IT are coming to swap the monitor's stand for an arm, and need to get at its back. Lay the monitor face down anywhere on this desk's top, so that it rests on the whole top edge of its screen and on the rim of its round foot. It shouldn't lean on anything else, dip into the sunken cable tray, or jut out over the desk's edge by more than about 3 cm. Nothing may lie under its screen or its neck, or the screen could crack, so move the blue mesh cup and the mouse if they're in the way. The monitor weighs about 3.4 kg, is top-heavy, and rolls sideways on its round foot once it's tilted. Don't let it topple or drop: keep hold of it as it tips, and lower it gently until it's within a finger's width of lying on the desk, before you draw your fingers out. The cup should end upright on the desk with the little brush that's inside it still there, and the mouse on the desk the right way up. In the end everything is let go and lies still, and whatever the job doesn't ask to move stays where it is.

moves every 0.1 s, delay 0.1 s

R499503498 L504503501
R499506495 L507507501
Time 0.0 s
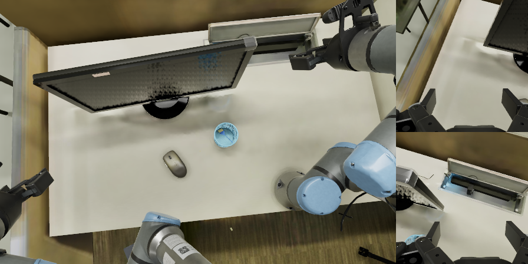C581 R571643327481587545590498543088 L405647248480588542591500542088

R497513490498501499492 L518517503498499499500
R496518486497501499492 L525523503497498498500
R492528480494502498483 L538535506495498497500
R491534475493503498490 L543541506494497496500
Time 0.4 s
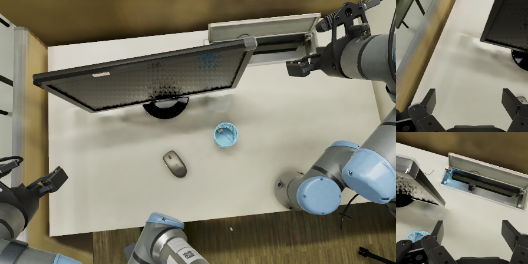C581 R570649322482589542591499542080 L413654250481590539590500544088

R488542471491504497480 L550549507492496495500
R487545469490504497488 L551550506491495495500
R484549469489504496478 L552552507490495494500
R482549469488504496488 L552552507489495493500
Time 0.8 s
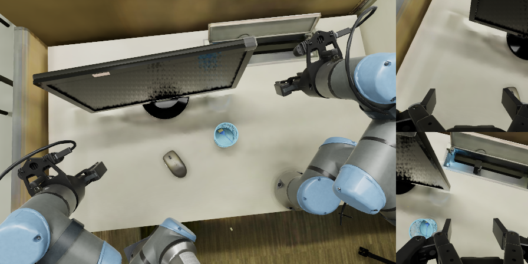C581 R564667310488595529593500536053 L434675252486596526587499549088

R480550470487505496484 L551553507489495493500
R480550472486505495493 L551553507489495494500
R478551474487505495493 L550554507490495494500
R477551475488505496500 L550554507490495494500
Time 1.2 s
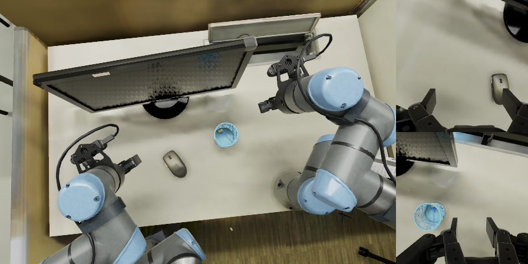C581 R558683301495599515595500531042 L451692254492599514584499554088

R475551477489504497500 L550554506491495494500
R475550479490504497500 L550554506491496495500
R475547483492502497500 L548553506493497496500
R476543485494502498500 L546552507494497496500
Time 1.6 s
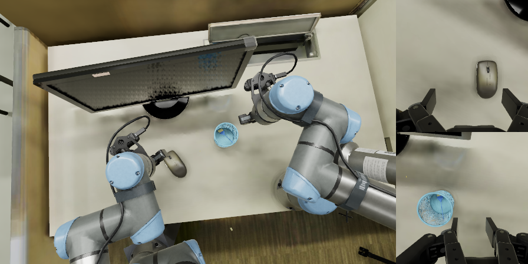C581 R548701293499600503596501526041 L469711257498600503581500559088

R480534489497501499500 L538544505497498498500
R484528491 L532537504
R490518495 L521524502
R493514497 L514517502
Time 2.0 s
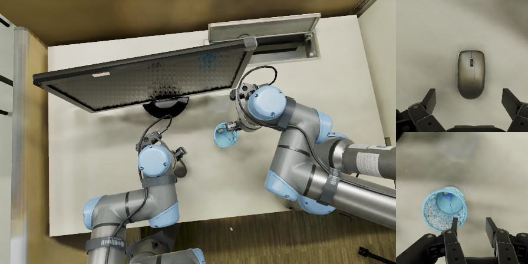C581 R542712289499600500597501526041 L481725258500600500580500560088

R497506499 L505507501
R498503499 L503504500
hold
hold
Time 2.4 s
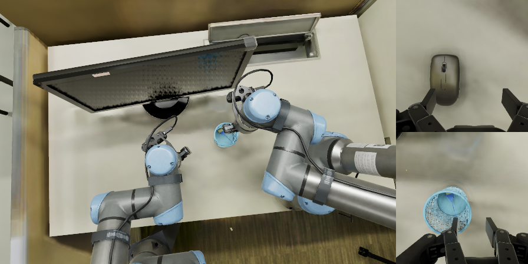C581 R541713289500600500597500526041 L482727259500600500580500560088

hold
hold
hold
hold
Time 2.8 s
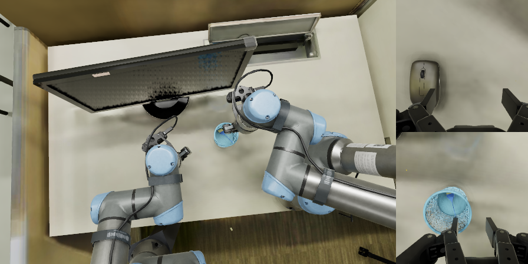C581 R541713289500600500597500526041 L482727259500600500580500560088

hold
R500502500 L497501497
R500504500 L494502493500502500500
R500508499 L487504484500505500500
R501511499 L482505477500507500500
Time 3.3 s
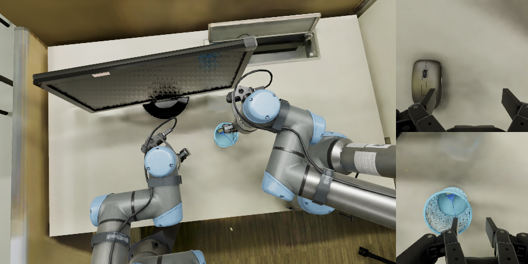C581 R541714289499600500597501526041 L481728256500600500581500558088

R501517499500500499495 L476507468500509500500
R501520499500500499495 L473509464500511500500
R500521499500500500493 L475514467500508500500
R500519499 L479518472500505500500
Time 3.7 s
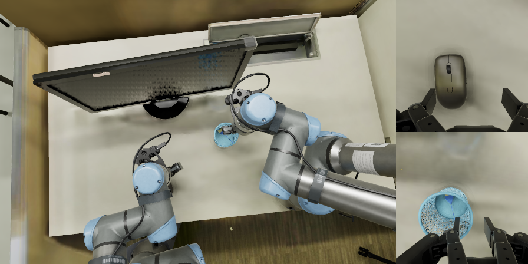C581 R541721289500600500597500526035 L472731244500600500588500548088

R501517500499500500495 L488527484
R501514500 L494533492
R501511500 L499531499
R501510499 L499524499
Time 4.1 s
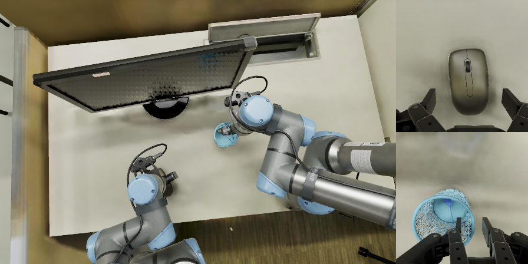C581 R541726289500600500597500526031 L469743240500600500588500547088

R501508499 L499516500
R501507499 L499513500
R500504500500500500470 L500506500500500500460
R501503500500500500470 L500502500500500500460
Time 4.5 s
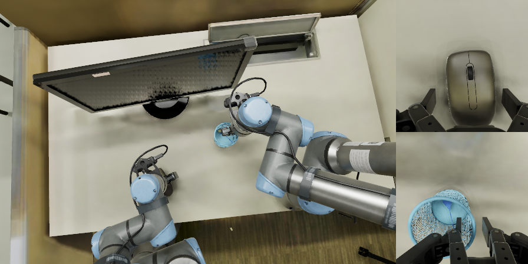C581 R541728289500600500597500526029 L468747240500600500588500547086

R501501500500500500472 L500500500501500500460
R501501500500500500488 L500500500500500500460
R501501499500500500494 L500500500500500500460
R501501499500500500494 L500500500500500499460
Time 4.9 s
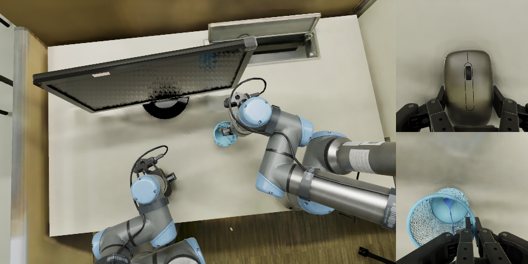C581 R541728289500600500597500526007 L468747240500600500588500547061

R501501499500500500494 L500500500500500500460
R501500500
hold
hold
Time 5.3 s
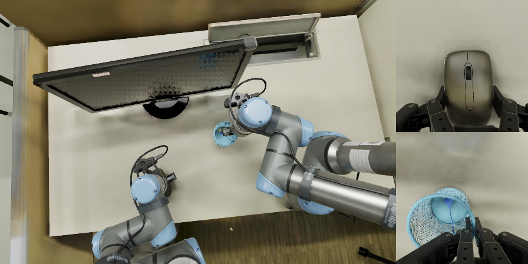C581 R541728289500600500597500526007 L468747240500600500588500547061

hold
R501494500 L500494500
R501488500 L500487500
R499482500 L499482501
R499482500 L499481502
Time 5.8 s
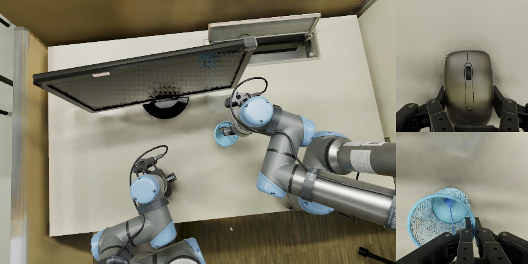C581 R541725289500600500597500526006 L469744239500600499588500547061

R499488500 L499488502
R499495500 L499494502
hold
hold
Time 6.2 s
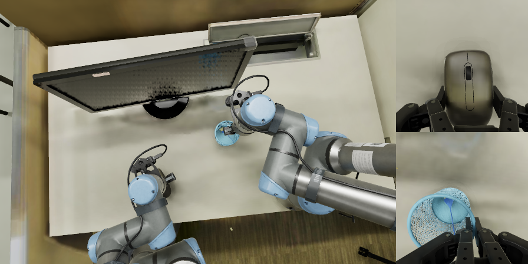C581 R542722289500600500597500526006 L469741240500600500588500547061

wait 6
R504499501 L505499499
R508499502 L510498499
R521498505 L524497496
R531499507 L534496495
R546497510 L551495491
R553497511 L560495490
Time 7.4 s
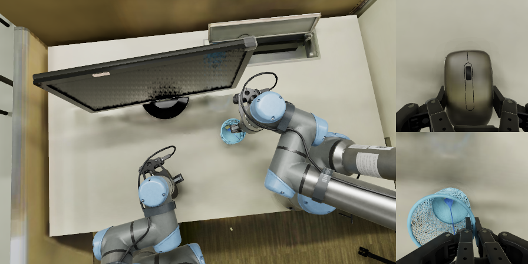C581 R551721291500600500597500526006 L480739238500600500588500547061

R562497513 L569496488
R565498514 L571497488
R563500514 L569500489
R558502513 L565503489
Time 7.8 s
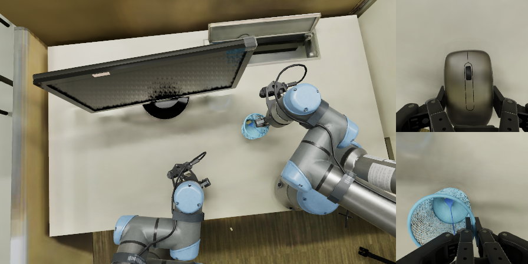C581 R573720296499600500597501526006 L505738234500600500588500547061

R545509509 L550511491
R534516506 L538517493
R518519503 L520519496
R510518501 L511517497
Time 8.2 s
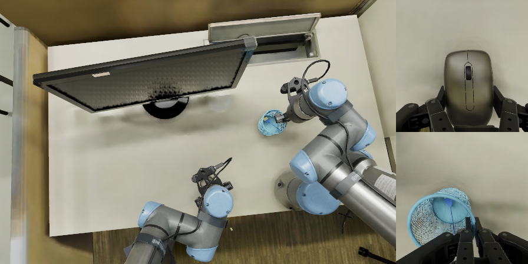C581 R587725299499600500597501526006 L520743232500600500588500547061

R503513500 L503513499
R502509499 L501511497
R501505499500500499525 L500505498500500500527
R502503499500500499525 L500503497500500500527
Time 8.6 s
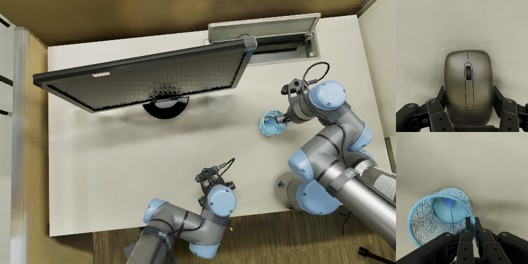C581 R587728299500600500597500526006 L521746232500600500588500547061

R501502499500500500525 L500501498500500500527
R502501499500500500512 L500501498499500500520
L500501498499500500507
hold
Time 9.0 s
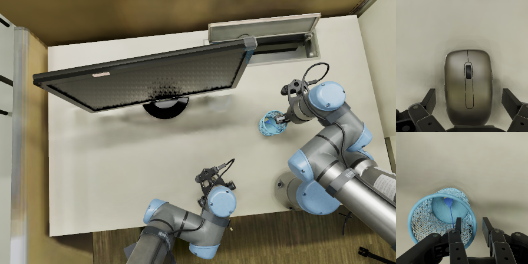C581 R587728299500600500597500526031 L521747231500600500588500547088

hold
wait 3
R500495500 L500495500
R500490500 L500489500
R499475501 L500473501
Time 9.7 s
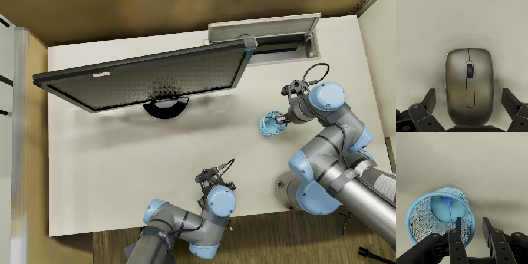C581 R588727299500600500597500526031 L521745231500600499588501547088

R499464501 L500462501
R499452503502500502500 L497444507501503500500
R501449504503499503500 L493435512501507500500
R502447508508498507517 L486430523501515500500
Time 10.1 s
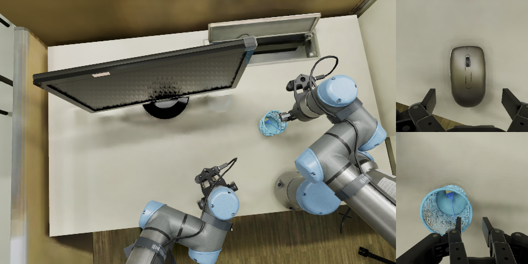C581 R588712300498600502597501526031 L520728233500600500590500543088

R504448511511497509517 L480432530501521500500
R506450516514497512540 L476436537501526500493
R507451519515496513527 L474439538501527500493
R508453522516496514539 L474443538500529501485
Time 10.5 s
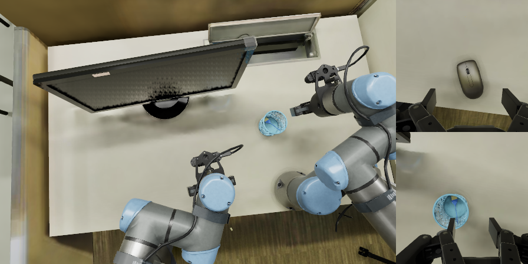C581 R590694305485597517595509530062 L512705244500600500599500515081

R509453523517496514526 L474443538500531501491
R510453524516497514515 L475445537500532501484
R510453524516496513500 L475446536501532500492
R509456523513497511500 L476447535501532500488
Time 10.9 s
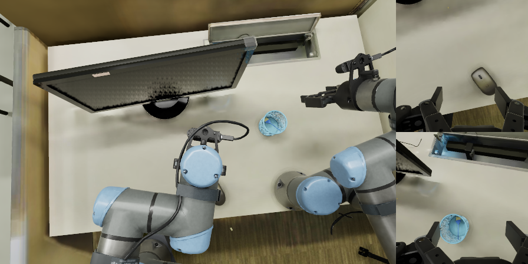C581 R593677313467588535591519538088 L503684258499600501597501476064

R509460521511497509500 L476447535501533500500
R507471515506499506500 L476447535500533501500
R505481510504499503500 L476447535500533501500
R501492505 L476448537501532501500
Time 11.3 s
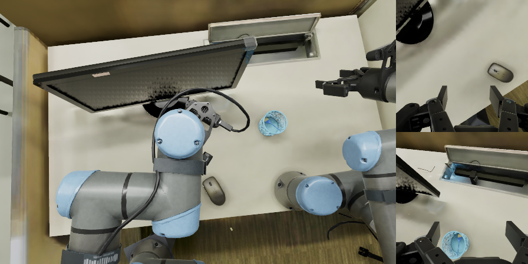C581 R596666319459581542588522542088 L495665270499600501579502438060

R500496502 L475448538501532501500
L474449542501531500500
L473450545500530501500
L472454552500528500500
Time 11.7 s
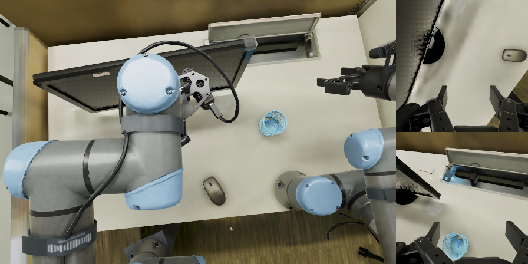C581 R596665319459580543588522542088 L486647285499600503548503413060

L472457556500527501500
L473468561500521500500
L475477564500517500500
L480493557500509500500
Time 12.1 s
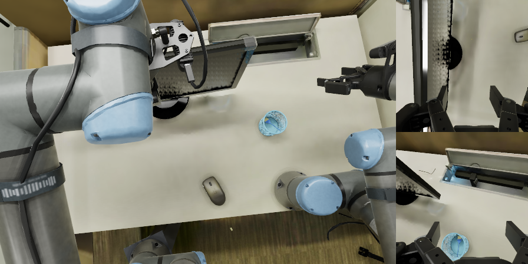C581 R596665319459580543588522542088 L476634307500600503522503402060

L485500549500504500500
L492506532
L494505522
L497503509
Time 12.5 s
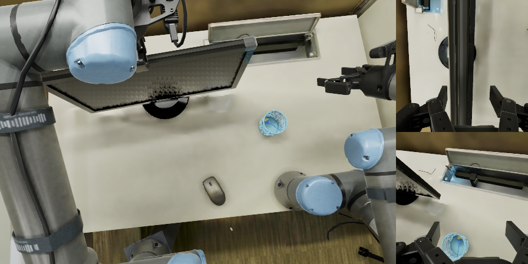C581 R596665319459580543588522542088 L473635321500600503518503402060

L498501504
hold
hold
hold
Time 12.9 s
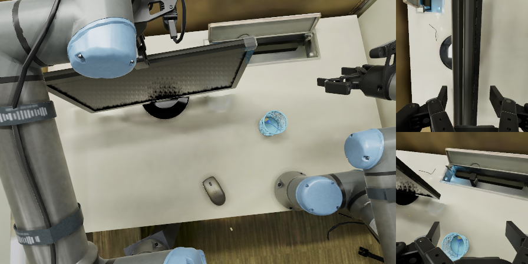C581 R596665319459580543588522542088 L472635322500600503518503402060

hold
L498505500
L498510499
L497523498501500500488
L498531498501500500488
L498535498500500500479
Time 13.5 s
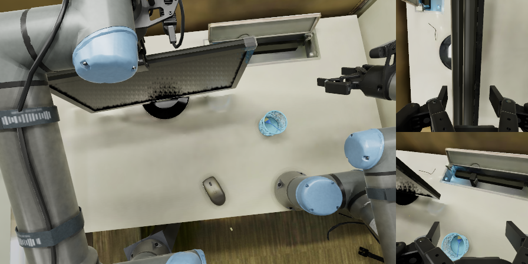C581 R596665319459580543588522542088 L471644321500600503518503402048

L500531499500500500490
L500522500500500500473
L500516500500500500482
L500506500500500500483
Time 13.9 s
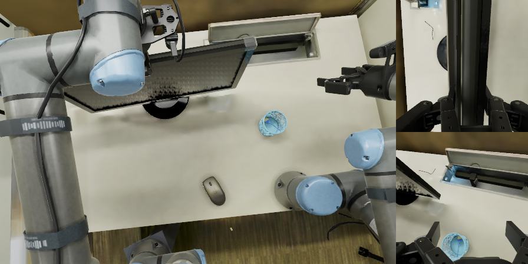C581 R596665319459580543588522542088 L471651321500600503518503402022

L500503499
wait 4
L501500498
L502500497501500501500
L505499494502500502500
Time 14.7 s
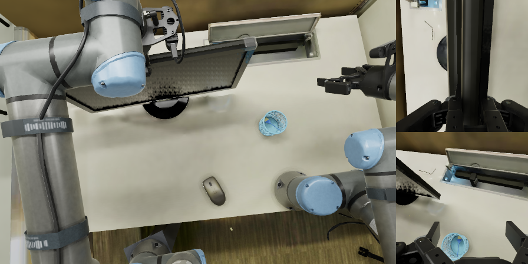C581 R596665319459580543588522542088 L471652321500600504518504402021

L508499492502500503500
L513498488503500503500
L515497485504500504500
L518497481506501505500
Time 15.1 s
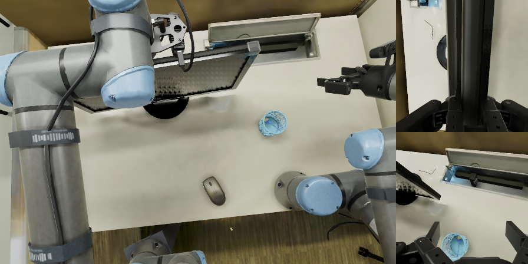C581 R596665319459580543588522542088 L475652317495600507518508402021

L519498480506501505500
L518498481506504505500
L516499484505507504500
L511499489504512503500
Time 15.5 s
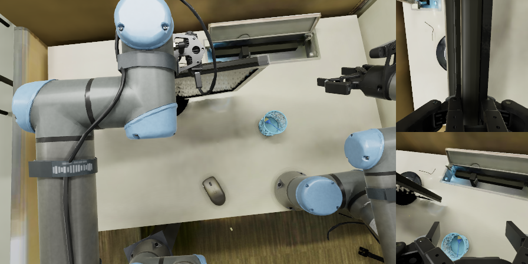C581 R596665319459580543588522542088 L480651310490598515513516402021

L508500492503515502500
L504500496502518501500
L503500497502520501500
L501500499502521500500
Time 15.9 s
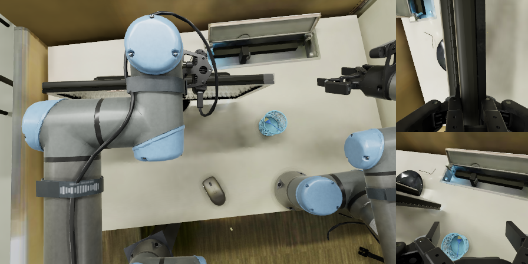C581 R596665319459580543588522542088 L482651307492598520492519402021

L499500499501520500500
L498500499501520500500
L499499499501520500500
L499499499501520500500
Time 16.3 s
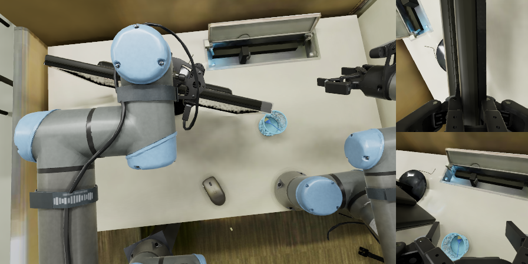C581 R596665319459580543588522542088 L482651307497597522467520408021

L498499501501519500500
L498499501501519500500
L497499500501520500500
L498499501501520500500
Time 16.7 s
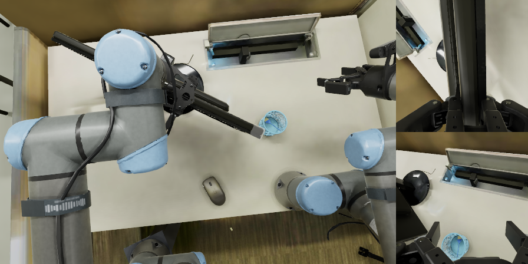C581 R596665319459580543588522542088 L481651307503597523446521419021

L497499501501520500500
L498499502501519500500
L497500501501520500500
L497499502501520500500
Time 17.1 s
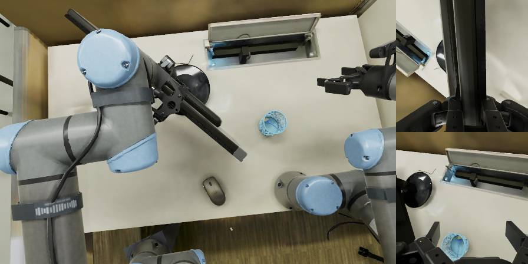C581 R596665319459580543588522542088 L480651307509597522425522437021

L497499503501520500500
L498499504500520500500
L497499504501520500500
L497499505501520499500
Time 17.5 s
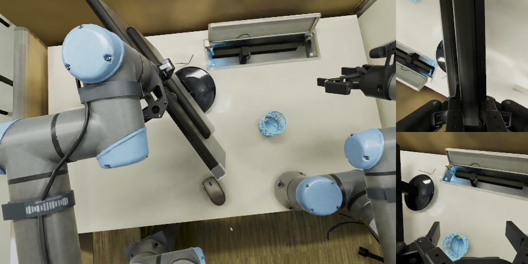C581 R596665319459580543588522542088 L479651307515597520412522459021

L497499505501520499500
L498499505500518500500
L499499504500516500500
L499499504500513500500
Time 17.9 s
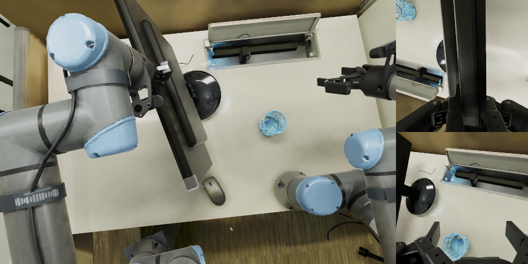C581 R596665319459580543588522542088 L479651308519597516405522477021

L499499504501511500500
L499499504501507500500
L499499503500505500500
L499499502
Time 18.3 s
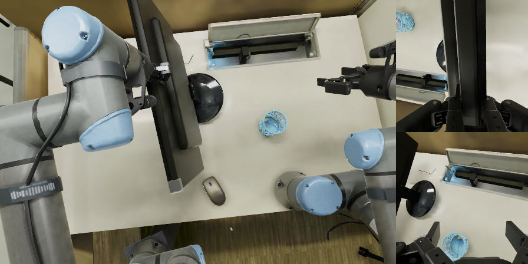C581 R596665319459580543588522542088 L478651309521597514403523487021

hold
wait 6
L498499499501500500500
L496500497502500499500
L490501492503500497500
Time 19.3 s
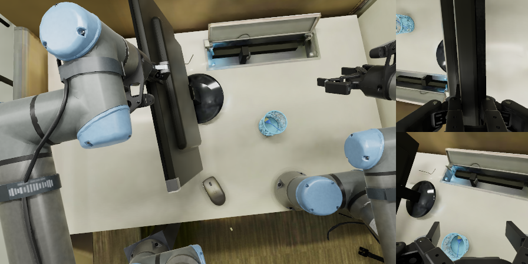C581 R596665319459580543588522542088 L477651309522596515403523489021

L485502489503500495500
L478504488503500493500
L474505489503500492500
L470506494502501490500
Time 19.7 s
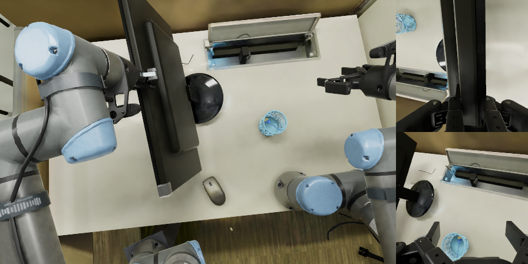C581 R596665319459580543588522542088 L469652305530594519406532490021

L469507498500501490500
L469507505498501490500
L469508508497501490500
L470508511497501490500
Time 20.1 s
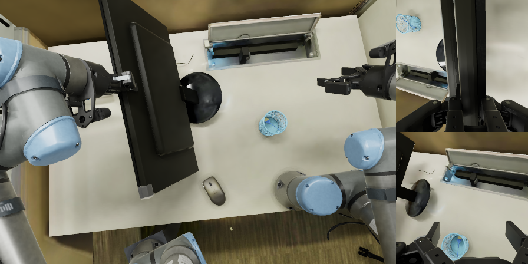C581 R596665319459580543588522542088 L459654307540590517410542490021

L471509512496500490500
L472510512495499490500
L471511512495498490500
L472512507496496490500
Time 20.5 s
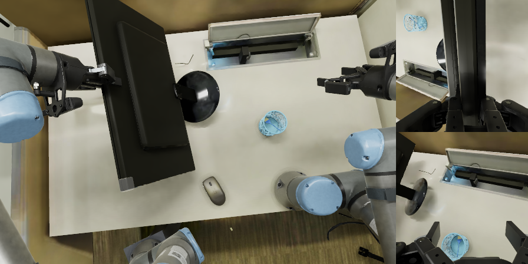C581 R596665319459580543588522542088 L448657311551585513416552487021

L473513504497495490500
L475514493498493491500
L477514487500492492500
L480516479501491493500
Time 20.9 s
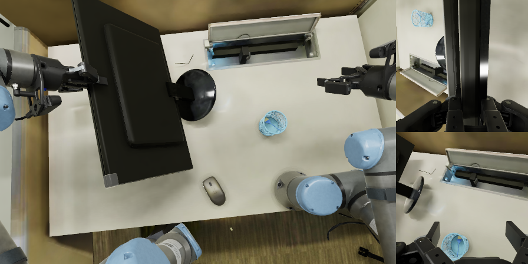C581 R596665319459580543588522542088 L438662310558580516423561479021

L482515478502491494500
L483517475502491495500
L484517474502490495500
L485519472502490495500
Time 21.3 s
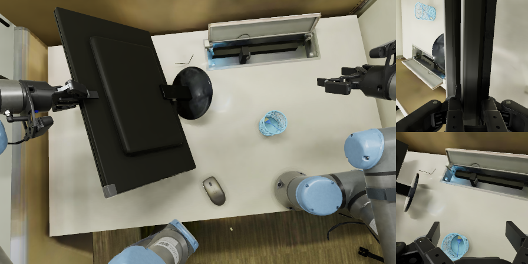C581 R596665319459580543588522542088 L430668300561574527432567471021

L486520471502491495500
L487522470502492495500
L487523471502492495500
L486525472501493496500
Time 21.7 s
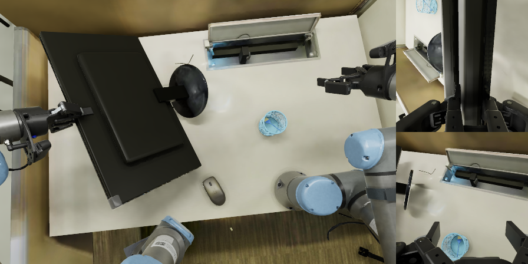C581 R596665319459580543588522542088 L425675291562570534438571466023

L485526475501495497490
L483528479501497498490
L481529481501498498495
L480531484500499499494
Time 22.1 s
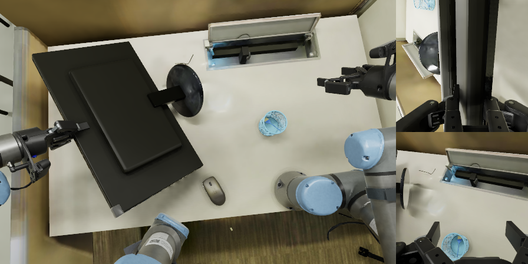C581 R596665319459580543588522542088 L418684283562568539442573464028

L480532485500500499492
L481531488500501500491
L483530488500501500490
L485529489500500500489
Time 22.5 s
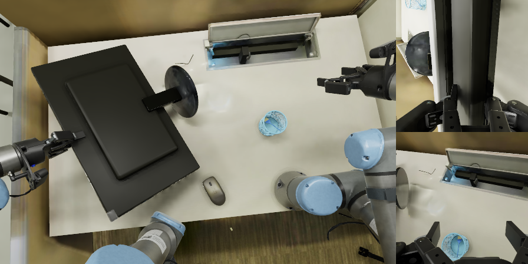C581 R596665319459580543588522542088 L411695279563568539442574465033

L486528489500500500487
L487527491500500500486
L488526492500500500485
L490524493500500500484
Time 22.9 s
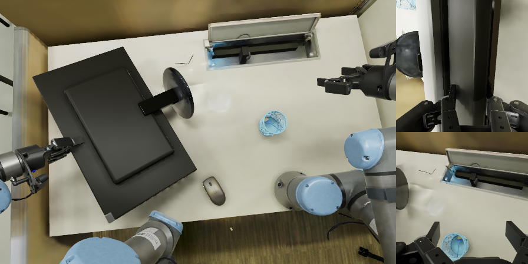C581 R596665319459580543588522542088 L405705275562568539442573464037

L491523493500500499484
L492522494
L492523494
L493522494
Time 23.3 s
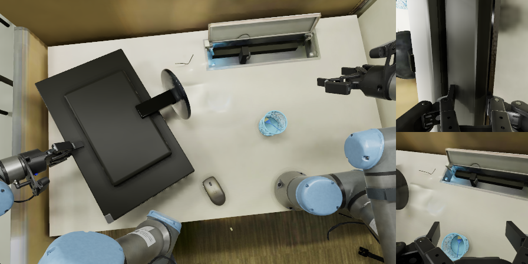C581 R596665319459580543588522542088 L402713273563567539443574465039

L493522494
L494521495
L494522495
L495522495
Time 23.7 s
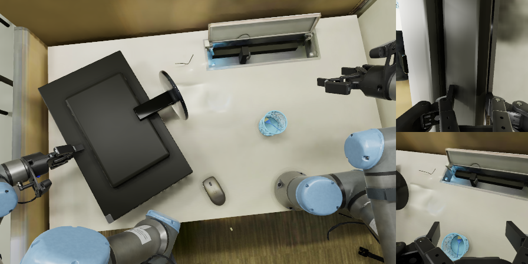C581 R596665319459580543588522542088 L399722271563567539443574465041

L495522495
L496522496
L496522497
L497522497
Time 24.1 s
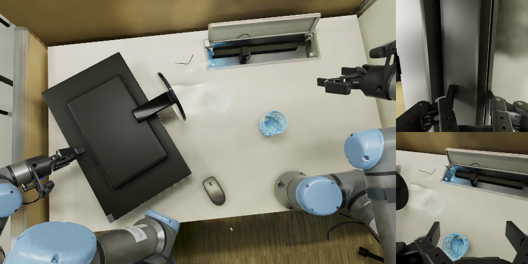C581 R596665319459580543588522542088 L397729270563568539443574464042

L497522497
L498521497
L499520498
L500516498
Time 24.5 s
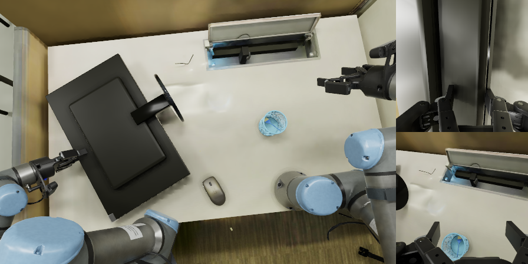C581 R596665319459580543588522542088 L395736269563568539443574464043

L501512499
L501508499
L501506500
L502504499
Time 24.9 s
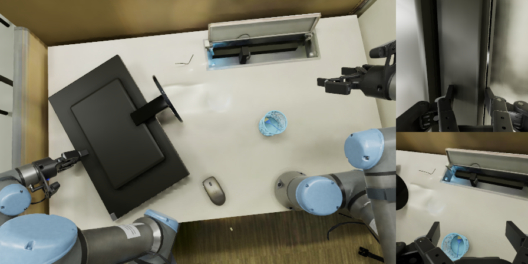C581 R596665319459580543588522542088 L395740269563568539443574464043

L502502500
L502501500
L502500500
L502500500
L502500500
L502500500
L502500500
L502500500
L502500500
L502500500
L502500500
L502500500
L502500500500500500527
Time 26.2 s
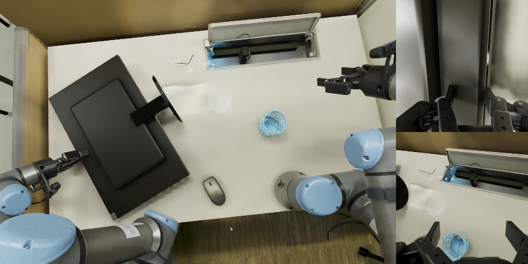C581 R596665319459580543588522542088 L395740269563568539443574464043

L502500500500500500527
L502500500500500500527
L502499500500500500521
L500500500500500500509
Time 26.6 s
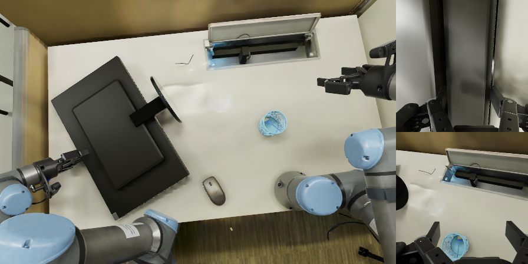C581 R596665319459580543588522542088 L395741269562568539443574464070

L500500500
hold
hold
L499500499
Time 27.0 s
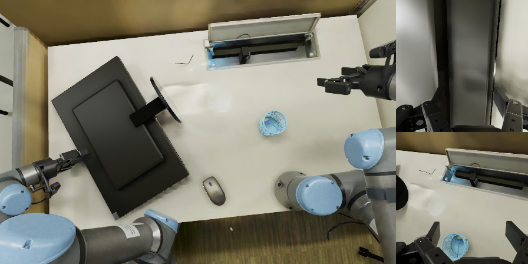C581 R596665319459580543588522542088 L394740269562568539442573464070

L497500498
L491499494
L487499491
L485492490
L486486491
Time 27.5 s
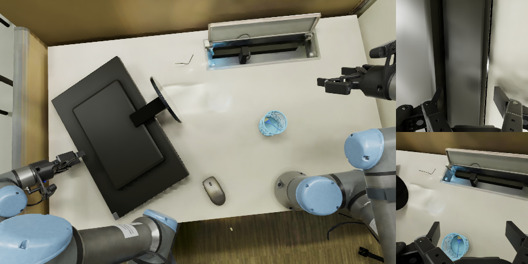C581 R596665319459580543588522542088 L390740266562568539442573464070

L489476493
L492471494
L496466496500500500518
L497465497500500500518
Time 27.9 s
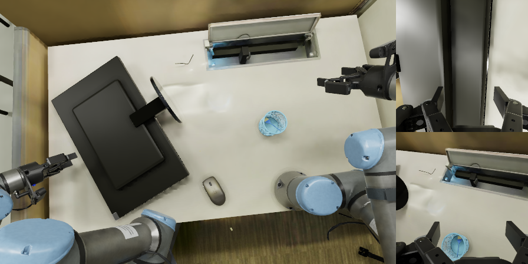C581 R596665319459580543588522542088 L387728264563568539443574464077

L498469499500500500517
L499475500
L499484500
L500489500
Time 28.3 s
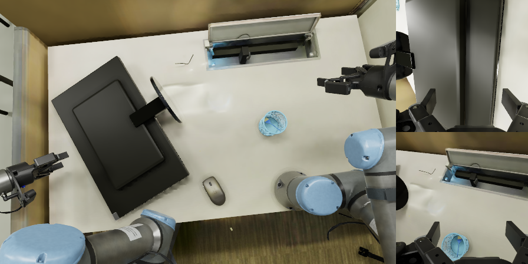C581 R596665319459580543588522542088 L387720264563568539443574464088

L500496500
hold
hold
hold
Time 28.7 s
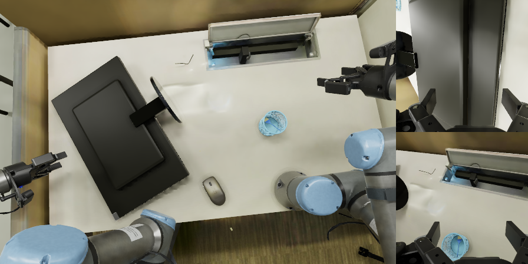C581 R596665319459580543588522542088 L387719264563568539442574464088

hold
hold
hold
hold
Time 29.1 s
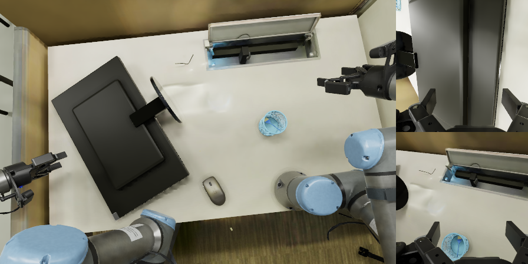C581 R596665319459580543588522542088 L387719264563568539442574464088

hold
hold
hold
hold
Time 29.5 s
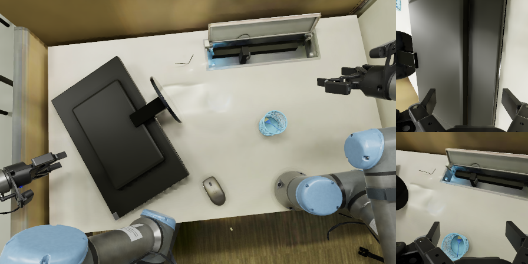C581 R596665319459580543588522542088 L387719264563568539442574464088

hold
hold
hold
hold
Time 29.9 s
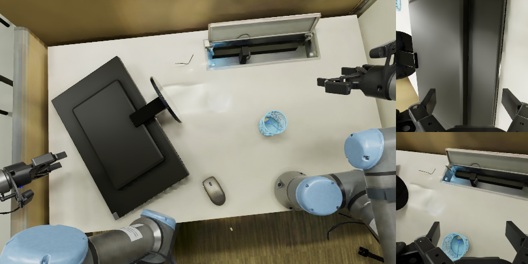C581 R596665319459580543588522542088 L387719264563568539442574464088

done
